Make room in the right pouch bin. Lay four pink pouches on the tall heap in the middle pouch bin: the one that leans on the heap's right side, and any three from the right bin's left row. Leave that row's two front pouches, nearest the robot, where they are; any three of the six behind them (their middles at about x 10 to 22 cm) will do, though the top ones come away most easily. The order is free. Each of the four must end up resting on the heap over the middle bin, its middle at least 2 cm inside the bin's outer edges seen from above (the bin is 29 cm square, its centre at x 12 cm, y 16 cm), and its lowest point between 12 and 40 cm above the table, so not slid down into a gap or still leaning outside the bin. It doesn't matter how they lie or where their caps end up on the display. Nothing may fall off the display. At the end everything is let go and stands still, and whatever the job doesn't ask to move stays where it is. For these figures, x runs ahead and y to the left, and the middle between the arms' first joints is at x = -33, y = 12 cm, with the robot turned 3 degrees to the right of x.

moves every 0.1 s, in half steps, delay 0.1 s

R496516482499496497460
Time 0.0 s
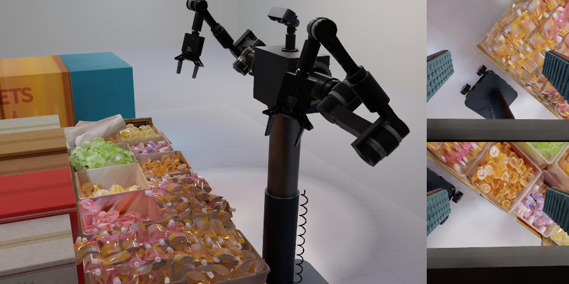C520 R464628815477596487416487553087 L553628580474596493414480546086

R488528463497492497460
R485550437495484496460
R482568418494478493478
R481580408492476493500
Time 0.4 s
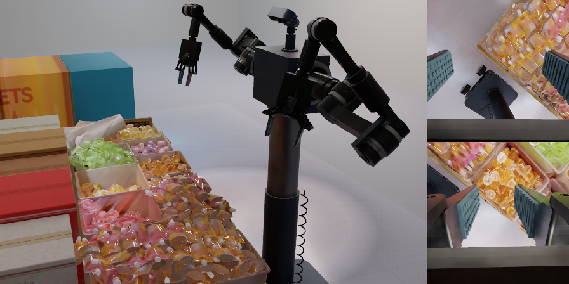C520 R461638803482597482411492545029 L553628580474596493414480546086

R484586402491474495500
R486588401490474498500
R487590403489474500500
R491592405489474502500
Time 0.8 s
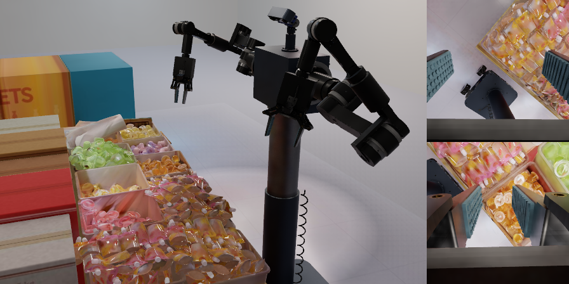C520 R458654785488595473405496529031 L553628580474596493414480546086

R495592406490474505500
R498594408489474507500
R501596406486474510500
R505598408484474513500
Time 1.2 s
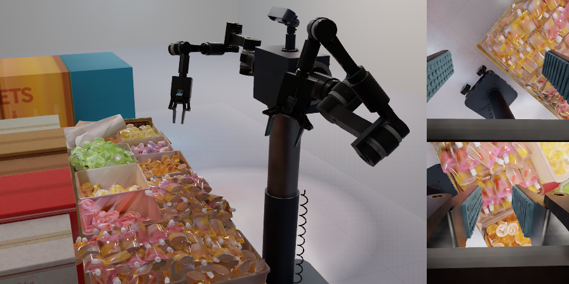C520 R458675761491591460401493508031 L553628580474596493414480546086

R510598412484472515500
R513598415483474517500
R516598418480476518500
R518586430482478519500
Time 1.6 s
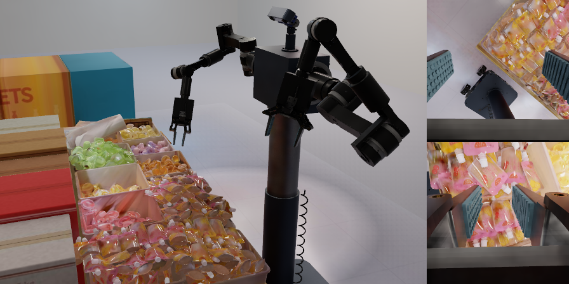C520 R460693745489585448402482492031 L553628580474596493414480546086

R517574442485482518500
R512554457488486515500
R509542469489490511500
R502522484495494507500
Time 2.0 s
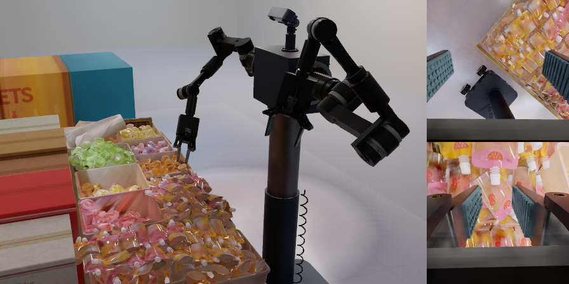C520 R464707733487577438407469482031 L553628580474596493414480546086

R500506496
R496498500
R494498500
R494498500
R496498500
hold
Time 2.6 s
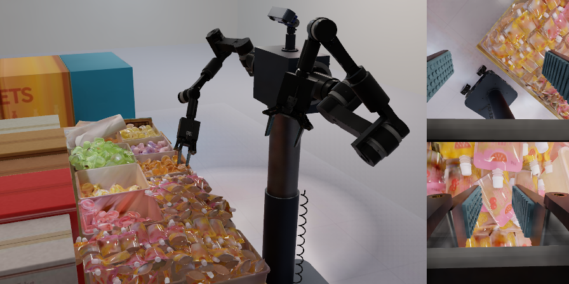C520 R465709732487576437407468480031 L553628580474596493414480546086

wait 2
R497512486500504500500
R495524473500508500500
R496530464500508500500
R497532463500508500500
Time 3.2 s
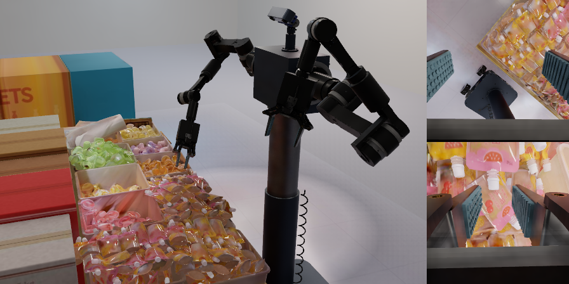C520 R463712728483576437406468486031 L553628580474596493414480546086

R498528465
R498526471499502502500
R496522477
R496520482
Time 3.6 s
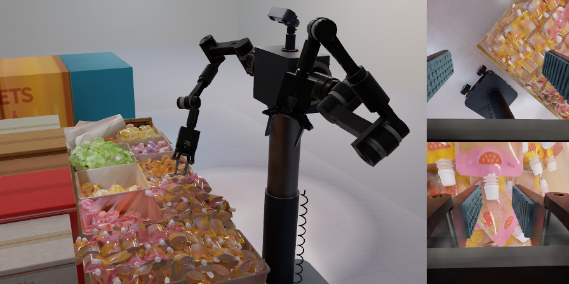C520 R462718722481576438406467489031 L553628580474596493414480546086

R499514487
R499510491
R500506496500500500478
R501502498500500500478
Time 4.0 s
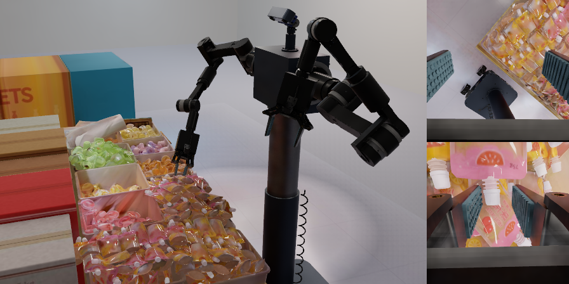C520 R462720720481576438406467489029 L553628580474596493414480546086

R501500498500500500484
R500500500500500500495
R500500500500500500494
R500500500500500500494
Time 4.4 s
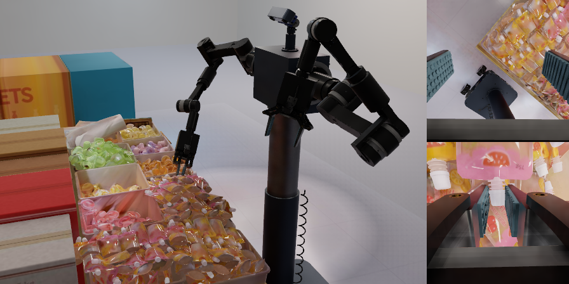C520 R462720720481576438406467489016 L553628580474596493414480546086

R496478511500500500504
R492456521
R487422517508498497500
R485394507514496497500
R486378480520496497500
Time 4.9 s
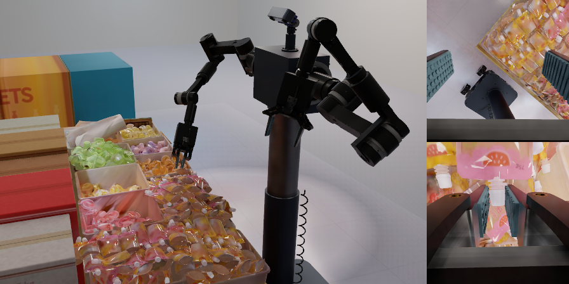C520 R460710723483579441406469486016 L553628580474596493414480546086

R490378460525494497500
R506404415525490497500
R520438386526490495500
R532466371525490497500
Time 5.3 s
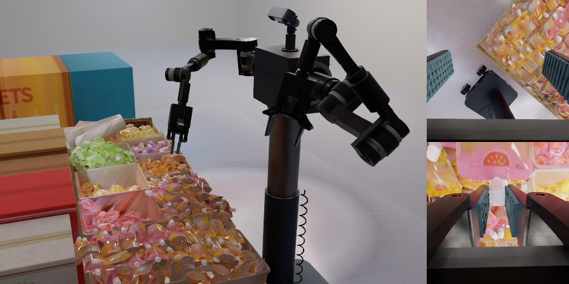C520 R459689712488589456405476478016 L553628580474596493414480546086

R533484372523492496500
R536494383518492496500
R533496395517492496500
R527508412514494497500
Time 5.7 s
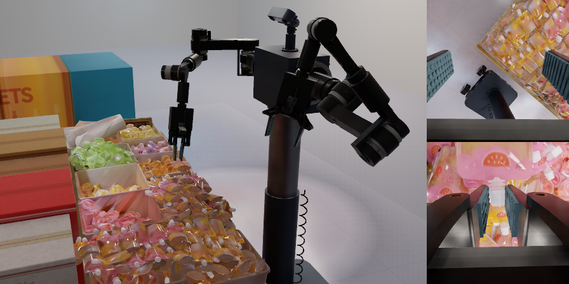C520 R464686688493595470406484470016 L553628580474596493414480546086

R526516424512496496500
R519528449510496497500
R515536467506498500500
R510532485
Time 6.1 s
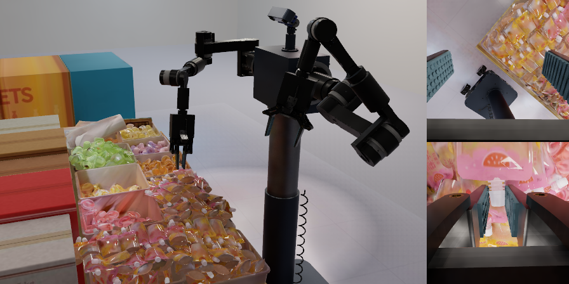C520 R468691674496597477407488467016 L553628580474596493414480546086

R505524493
R503512499
hold
hold
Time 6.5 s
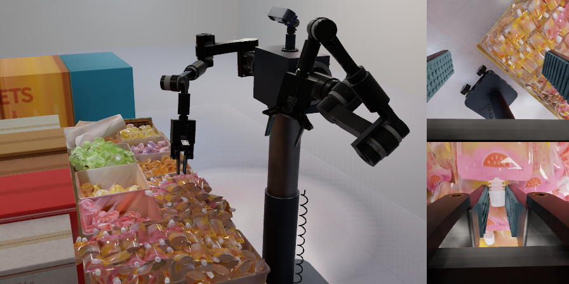C520 R468694673496597478406488467016 L553628580474596493414480546086

hold
R500500500501500498514
R500500500501500498514
R500498500500500500512
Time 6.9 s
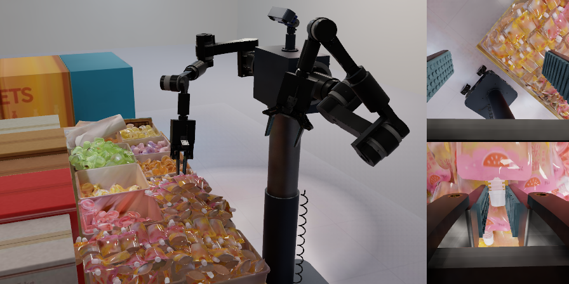C520 R468694673496597478406488467021 L553628580474596493414480546086

hold
hold
hold
R498480512
R495462526
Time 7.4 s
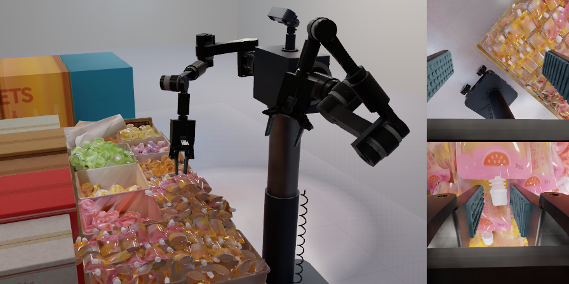C520 R469693674496597478407488466028 L553628580474596493414480546086

R479462562495492502500
R468472595492484505500
R460486617489482507500
R457496625489480507500
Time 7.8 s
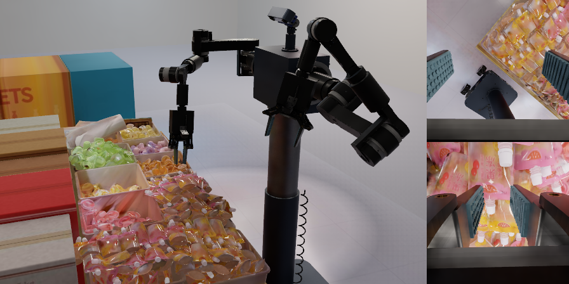C520 R465687688496596474410485459028 L553628580474596493414480546086

R456500629489478507500
R456500629487478506500
R453508630487480506500
R457514627487480506500
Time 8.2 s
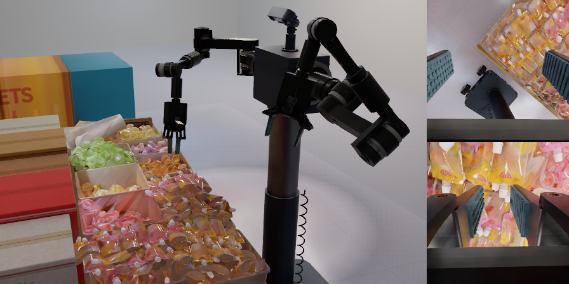C520 R455687717496593464422474443028 L553628580474596493414480546086

R457542614486476508500
R459568602486474508500
R468596569488478504500
R475614538488482504500
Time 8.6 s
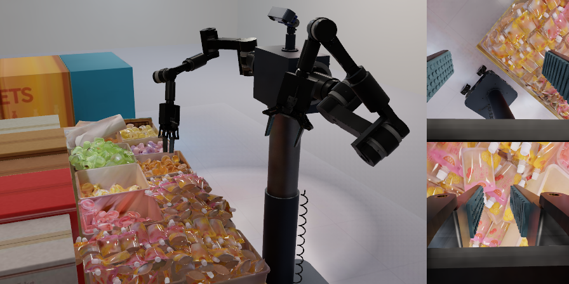C520 R448697735499589455435465432028 L553628580474596493414480546086

R488608510492488503500
R493594497496492500500
R497566486497494501500
R502548484
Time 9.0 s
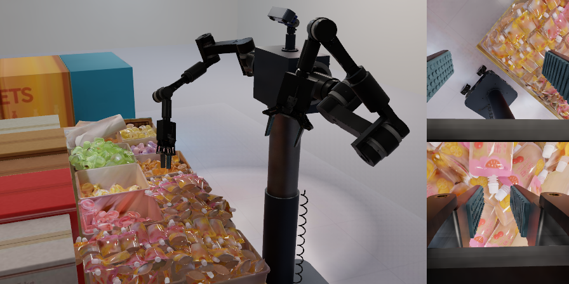C520 R445719737502587450443460429028 L553628580474596493414480546086

R502524488
R501508496
hold
hold
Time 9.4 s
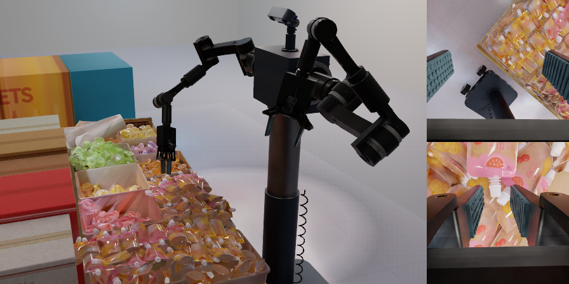C520 R445721735501586450443459429028 L553628580474596493414480546086

hold
R500514494500502500500
R500528487498506499500
R501532485
R501530485500504500500
R501524485
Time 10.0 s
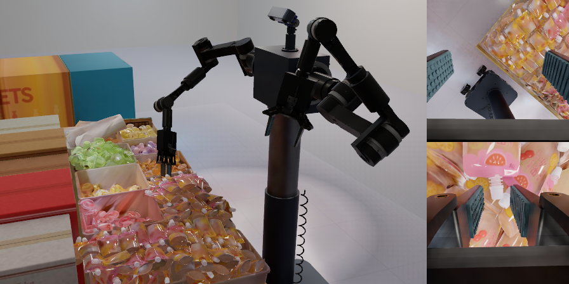C520 R445727733500586449441459431028 L553628580474596493414480546086

R500520487
R501516492
R503512493
R500506496500500500482
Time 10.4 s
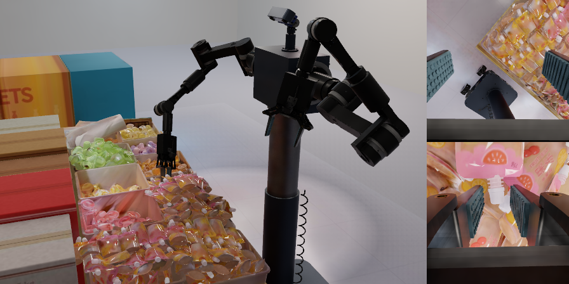C520 R445730731499586449440459431028 L553628580474596493414480546086

R501502498500500500482
R502500501500500500486
R500500500501500498494
R500500500501500498494
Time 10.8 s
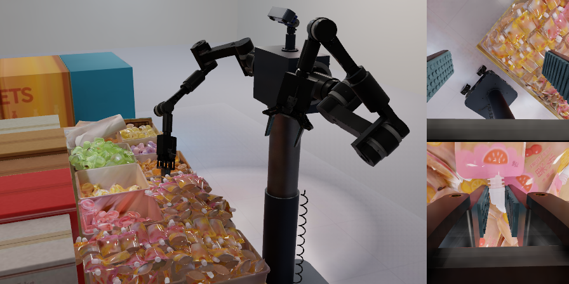C520 R445731731499586449440459431016 L553628580474596493414480546086

R500500500500500500494
R500500500500500500504
hold
R489482511
R481464523
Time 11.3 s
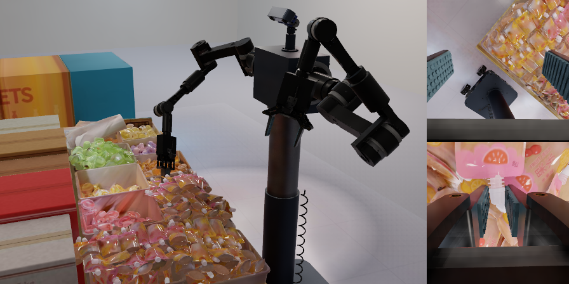C520 R445730731500586450441459430016 L553628580474596493414480546086

R476430523502506501500
R474398518504512500500
R481378506508516501500
R487370495510520502500
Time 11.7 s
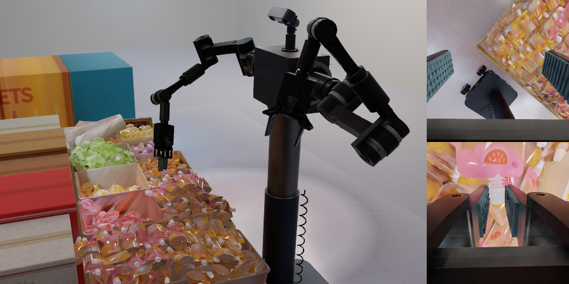C520 R441715735498588452435462434016 L553628580474596493414480546086

R499376463509520504500
R508388439510522502500
R524422407512522502500
R533452384512520502500
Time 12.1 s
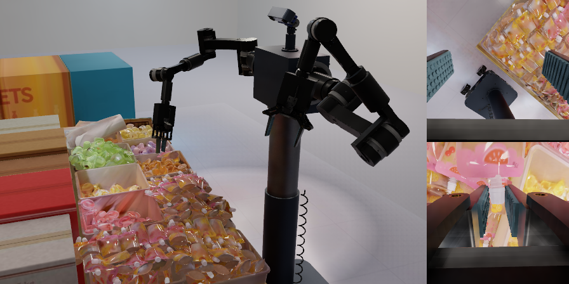C520 R441692727490591460424467444016 L553628580474596493414480546086

R543476373510516502500
R543490373510518502500
R545498374510516502500
R547498376508514501500
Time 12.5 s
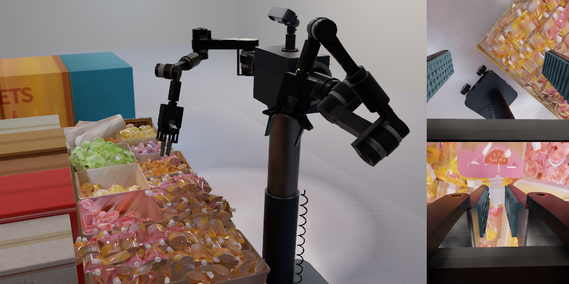C520 R449687702484594470416471455016 L553628580474596493414480546086

R542498390508514501500
R540498400508512501500
R534504415506512500500
R530510426504510500500
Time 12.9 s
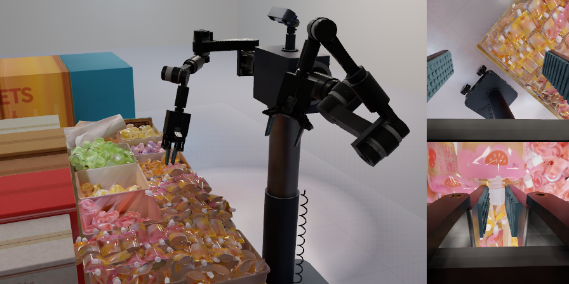C520 R457687680481595477411473463016 L553628580474596493414480546086

R522522448504506500500
R515532465502504501500
R508530484
R505522493
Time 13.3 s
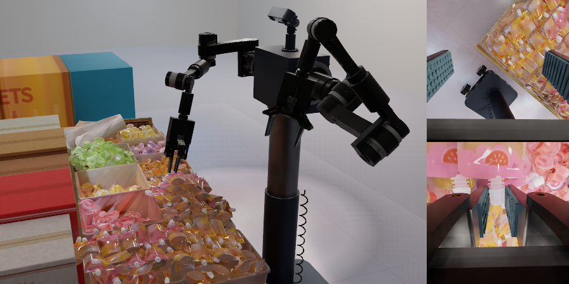C520 R460692671480596480409474467016 L553628580474596493414480546086

R503512499
R502504501
hold
hold
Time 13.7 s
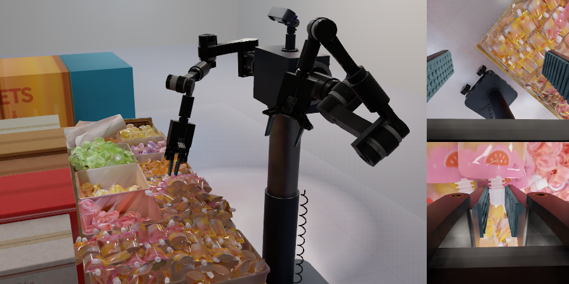C520 R460694670479596480409473468016 L553628580474596493414480546086

R500500500500500500515
R500500500500500500515
R500500500500500500513
hold
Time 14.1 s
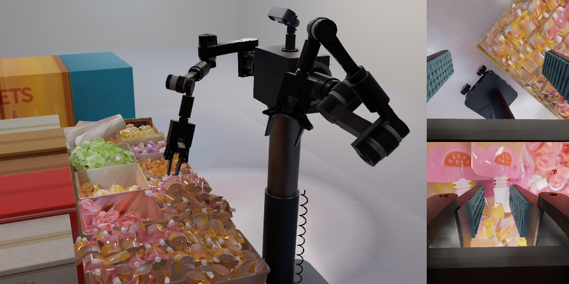C520 R460694670479596480409473468027 L553628580474596493414480546086

hold
hold
R500480513
R501462526
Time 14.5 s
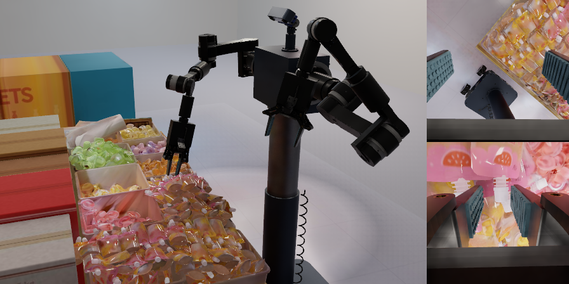C520 R460693670479596480409474467029 L553628580474596493414480546086

R489462564499502497500
R479472597499506497500
R470486619497508497500
R467496627495508496500
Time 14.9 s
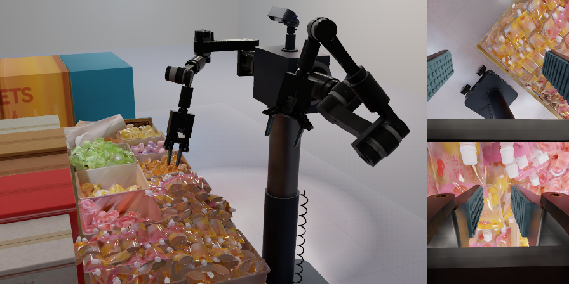C520 R459687685481596480408475469029 L553628580474596493414480546086

R463500632495510496500
R465500632495510496500
R466506630495510496500
R466512630495512496500
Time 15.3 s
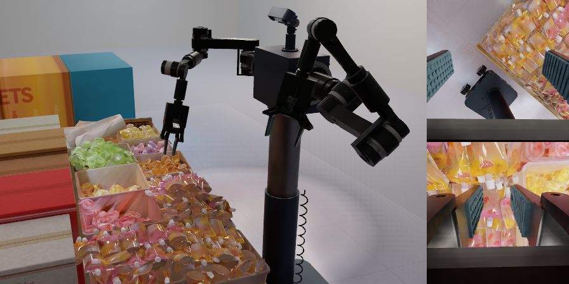C520 R451687715482596478406476476029 L553628580474596493414480546086

R465542615495512496500
R465568600493512495500
R474598557494512493500
R480618520496510494500
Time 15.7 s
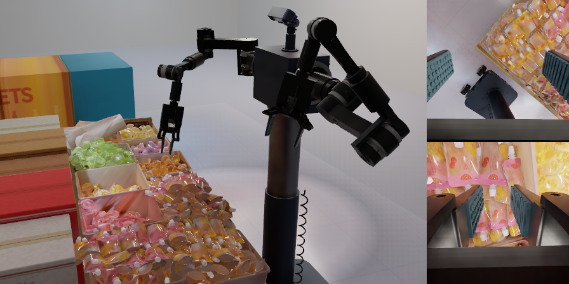C520 R444700735483595475403479486029 L553628580474596493414480546086

R488608498497506497500
R490592492
R493568489
R495550490
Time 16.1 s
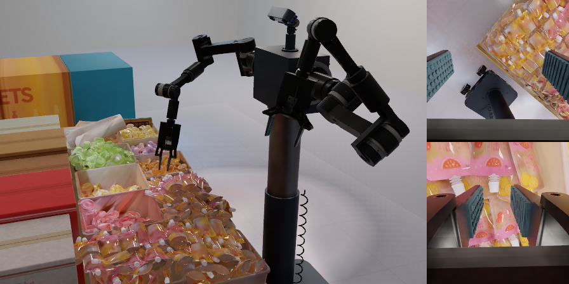C520 R443718733484595474403481488029 L553628580474596493414480546086

R497526492
R499508497
hold
hold
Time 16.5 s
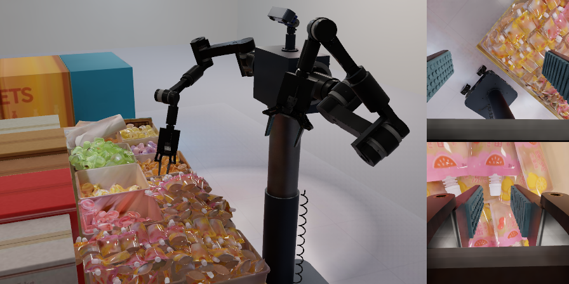C520 R442722732484595474403481488029 L553628580474596493414480546086

R500514496500502500500
R498528493498504499500
R497534490
R497532490
R499528491
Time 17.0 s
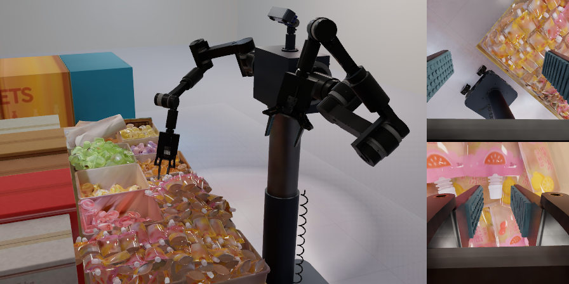C520 R442728731484595473402481490029 L553628580474596493414480546086

R498522493
R498516495
R497512497
R499506497500502500481
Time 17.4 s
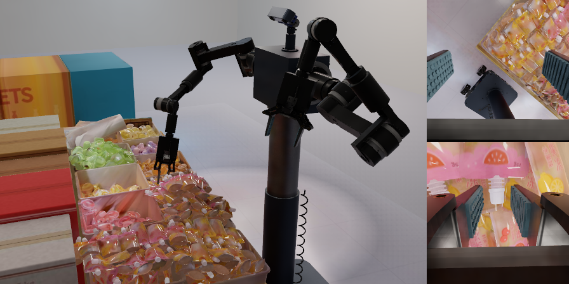C520 R441732730484595473402481490029 L553628580474596493414480546086

R501502498500502500481
R499500497500500500486
R500500500500500500494
R500500500500500500494
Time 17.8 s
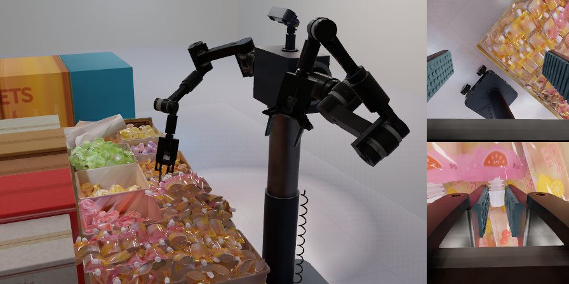C520 R441732729484595473402481491016 L553628580474596493414480546086

R500500500500500500494
R500500500500500500504
R496484518
R492468533
R488432536498498499500
R487402529494496498500
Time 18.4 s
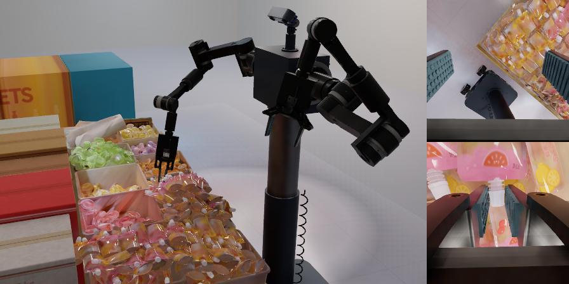C520 R440728733485595474402481489016 L553628580474596493414480546086

R489380507489494496500
R492372486486492497500
R509392443484492496500
R521416410484490496500
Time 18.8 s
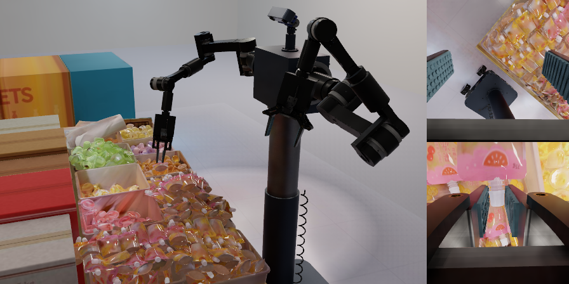C520 R438702731489593464403483486016 L553628580474596493414480546086

R531452390485488494500
R538478382487490495500
R535492389489492496500
R534496399491490496500
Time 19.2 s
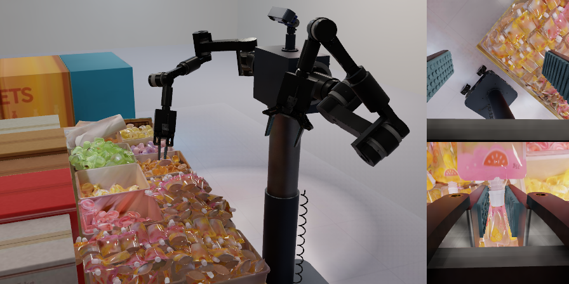C520 R446695708495589455403484480016 L553628580474596493414480546086

R529508417493492497500
R525516428493494497500
R518528451494496498500
R511536470
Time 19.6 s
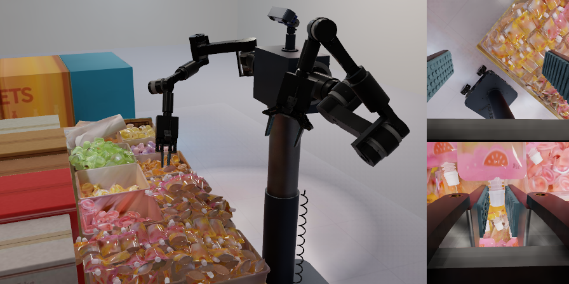C520 R451698693499586450404485476016 L553628580474596493414480546086

R505530487
R504522495
R503512499
R500504500
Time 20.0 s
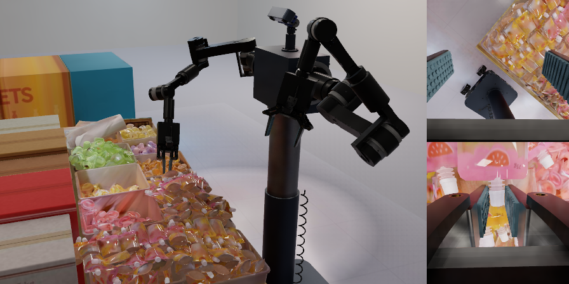C520 R452703691500586449404486476016 L553628580474596493414480546086

hold
hold
hold
R500500500500500500514
R500500500500500500513
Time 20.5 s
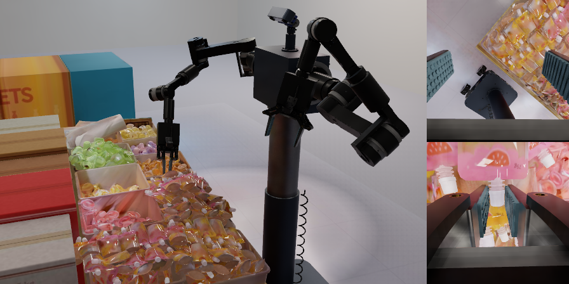C520 R452703691499586449404486476017 L553628580474596493414480546086

R500500500500500500511
hold
hold
hold
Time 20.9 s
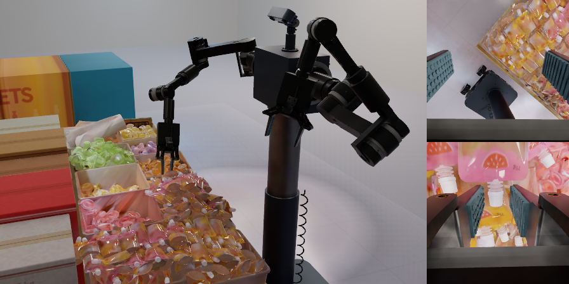C520 R452703691499586449404486476027 L553628580474596493414480546086

R497484514
R495470530
R489468564503496497500
R490472590507494494500
R487484613511492489500
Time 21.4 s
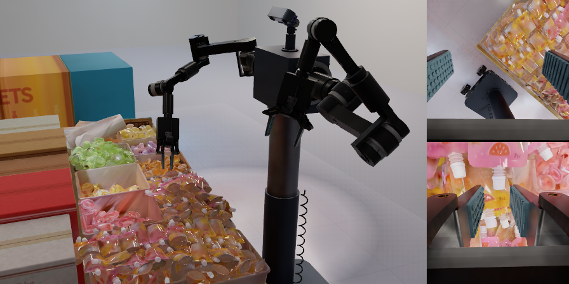C520 R450698703503588452404488473027 L553628580474596493414480546086

R490494622514488486500
R491514621516488485500
R492528619519486484500
R497562587517486483500
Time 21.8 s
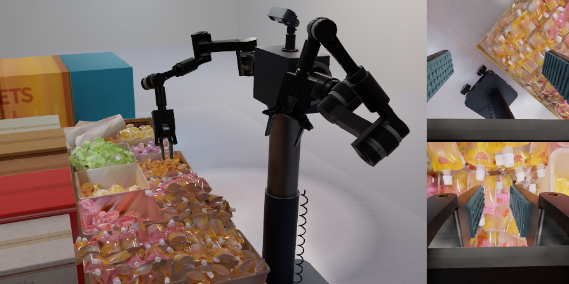C520 R449698725515591462407499463027 L553628580474596493414480546086

R501590554514488486500
R509592522511492489500
R514582503507496492500
R513562494
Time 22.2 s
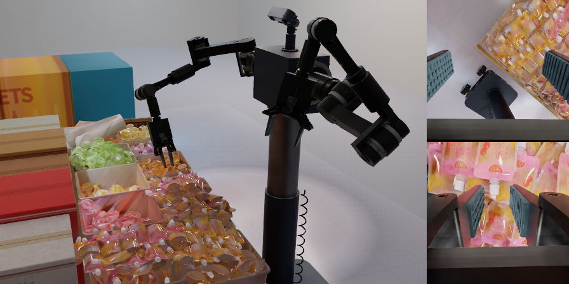C520 R450717735527592472411513457027 L553628580474596493414480546086

R512546492
R508522495
R503506499
hold
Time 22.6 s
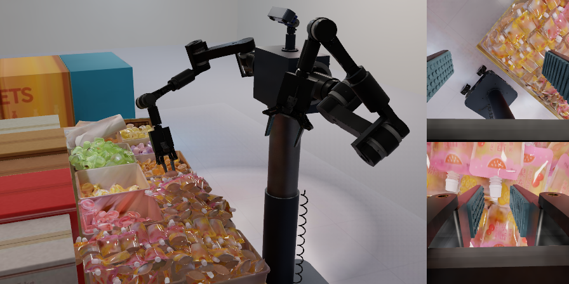C520 R451723734527592472411513457027 L553628580474596493414480546086

hold
R505514498
R510528495
R510534495502498501500
R509532493
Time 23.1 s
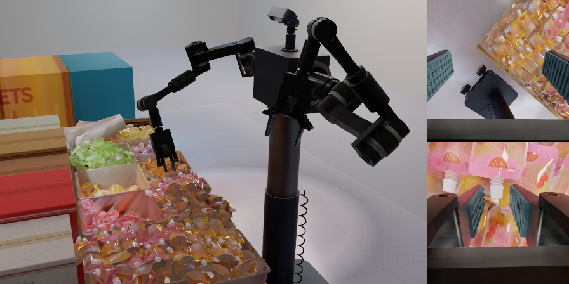C520 R453727734527592473411513456027 L553628580474596493414480546086

R507526492
R507522494
R506516496
R506512496
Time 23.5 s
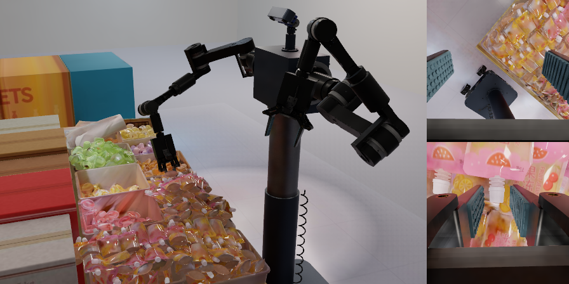C520 R454731732527592473411513456027 L553628580474596493414480546086

R503506497500500500483
R498500499500500500483
R499498502500500500486
R499498502500500500493
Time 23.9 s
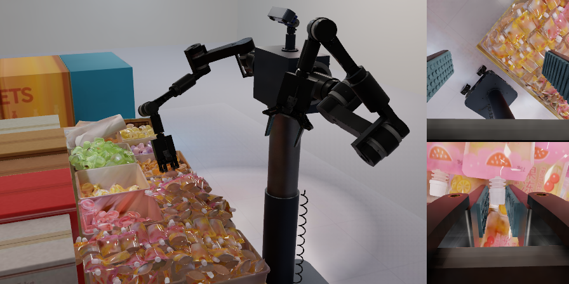C520 R454732732527592473411513456017 L553628580474596493414480546086

R499498502500500500493
R500500500500500500494
R492488516500500500504
R483476534500500500490
R475444544500504500490
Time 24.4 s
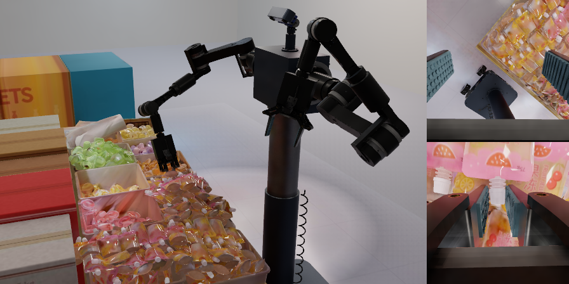C520 R454731734527592473411513456017 L553628580474596493414480546086

R473418543500506500504
R479392522502510501500
R487376501502514501500
R495372485501514503500
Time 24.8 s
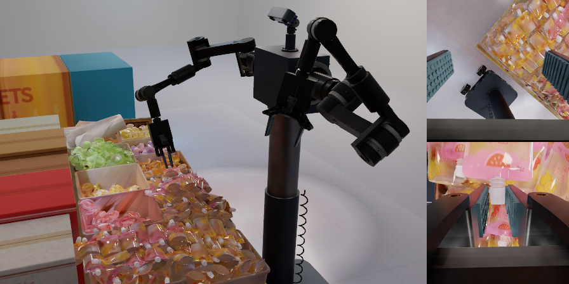C520 R449713741525593473409514462017 L553628580474596493414480546086

R497374480501514503500
R508390450501514503500
R518406423501516503500
R532440399501514503500
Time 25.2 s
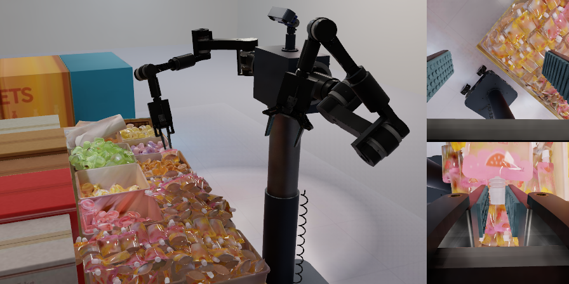C520 R449689734521594471404513474017 L553628580474596493414480546086

R537466386502514501500
R541486379502512501500
R542496377502512501500
R543498381502512501500
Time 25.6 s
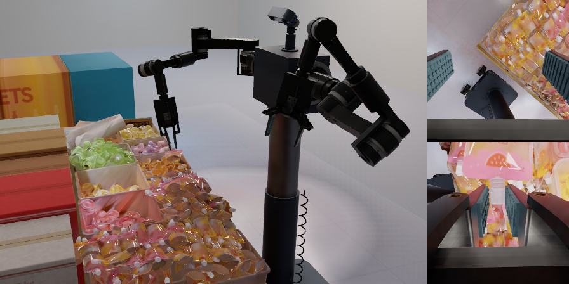C520 R459682706518594470402514486017 L553628580474596493414480546086

R543498386501510503500
R539498397501508503500
R535498406502508501500
R528506421502508501500
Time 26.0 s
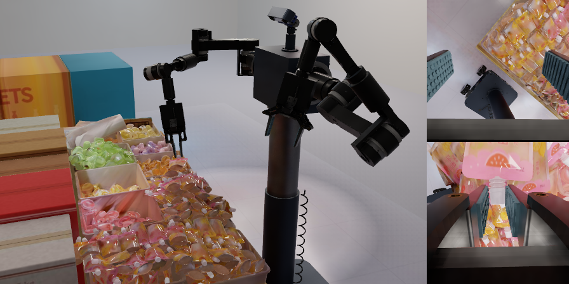C520 R466682685514594471401513495017 L553628580474596493414480546086

R526512431500506500500
R518520451
R514530469500502500500
R508528486
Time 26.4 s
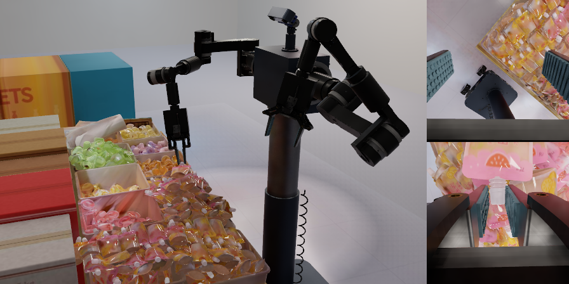C520 R469685674513595470401513498017 L553628580474596493414480546086

R505522493
R501512498
hold
hold
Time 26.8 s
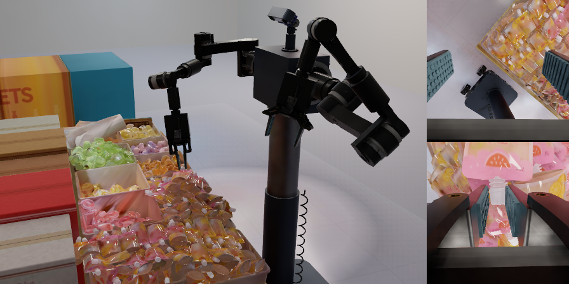C520 R470688673513595470401513498017 L553628580474596493414480546086

hold
R500498500500500500516
R500498500500500500516
R500500500500500500513
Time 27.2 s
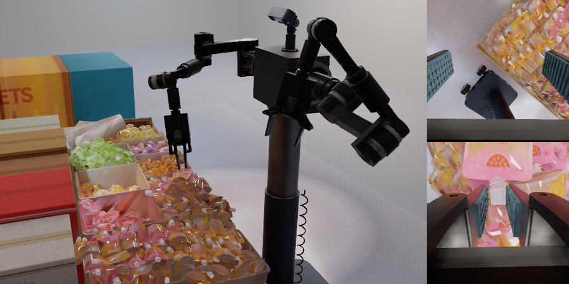C520 R470688673513595470401513498028 L553628580474596493414480546086

hold
hold
hold
R495480513
R489460524
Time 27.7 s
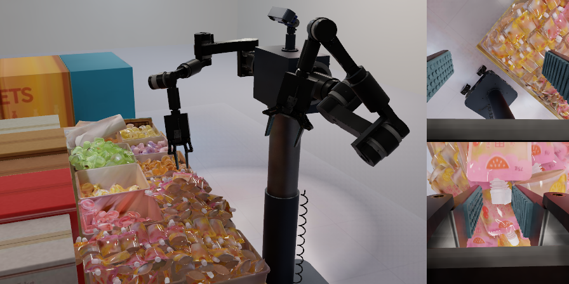C520 R470688674513595470401513498030 L553628580474596493414480546086

R488440553
R494428579
R497438587
R502452586
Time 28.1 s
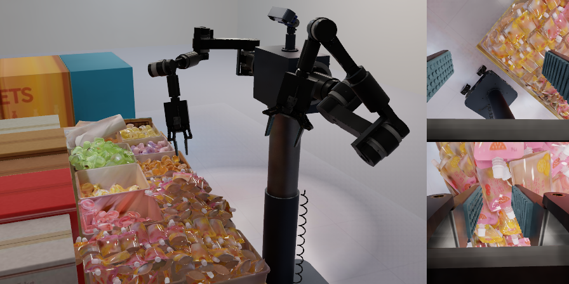C520 R469674688512595470401512498030 L553628580474596493414480546086

R502466567
R501474549
R501486526
R497496507
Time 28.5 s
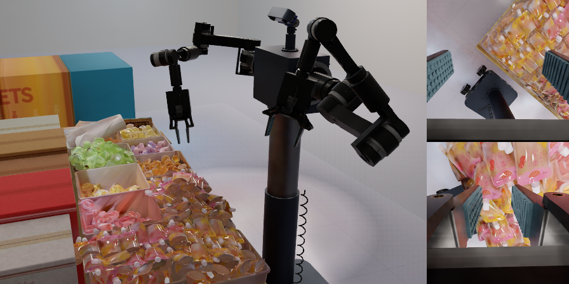C520 R470669699512595470401512498030 L553628580474596493414480546086

hold
hold
hold
hold
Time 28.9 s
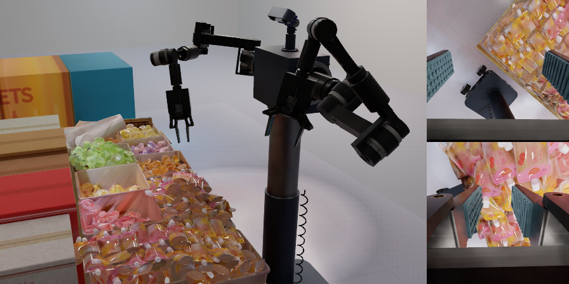C520 R470669699512595470401512498030 L553628580474596493414480546086

hold
hold
hold
hold
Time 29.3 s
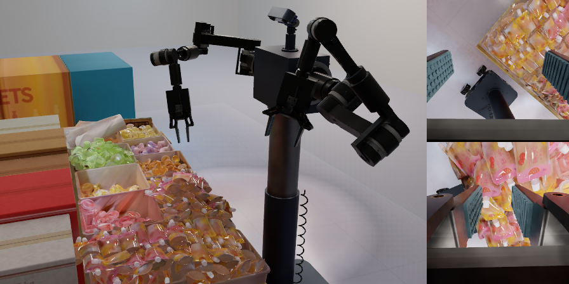C520 R470669699512595470401512498030 L553628580474596493414480546086

hold
hold
hold
hold
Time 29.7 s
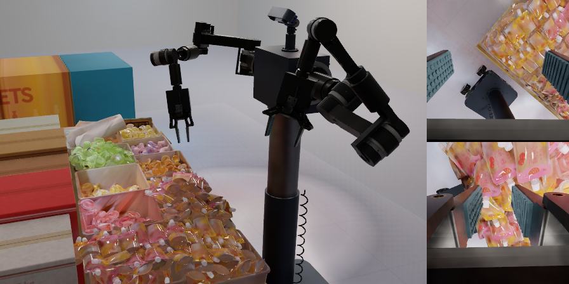C520 R470669699512595470401512498030 L553628580474596493414480546086

done
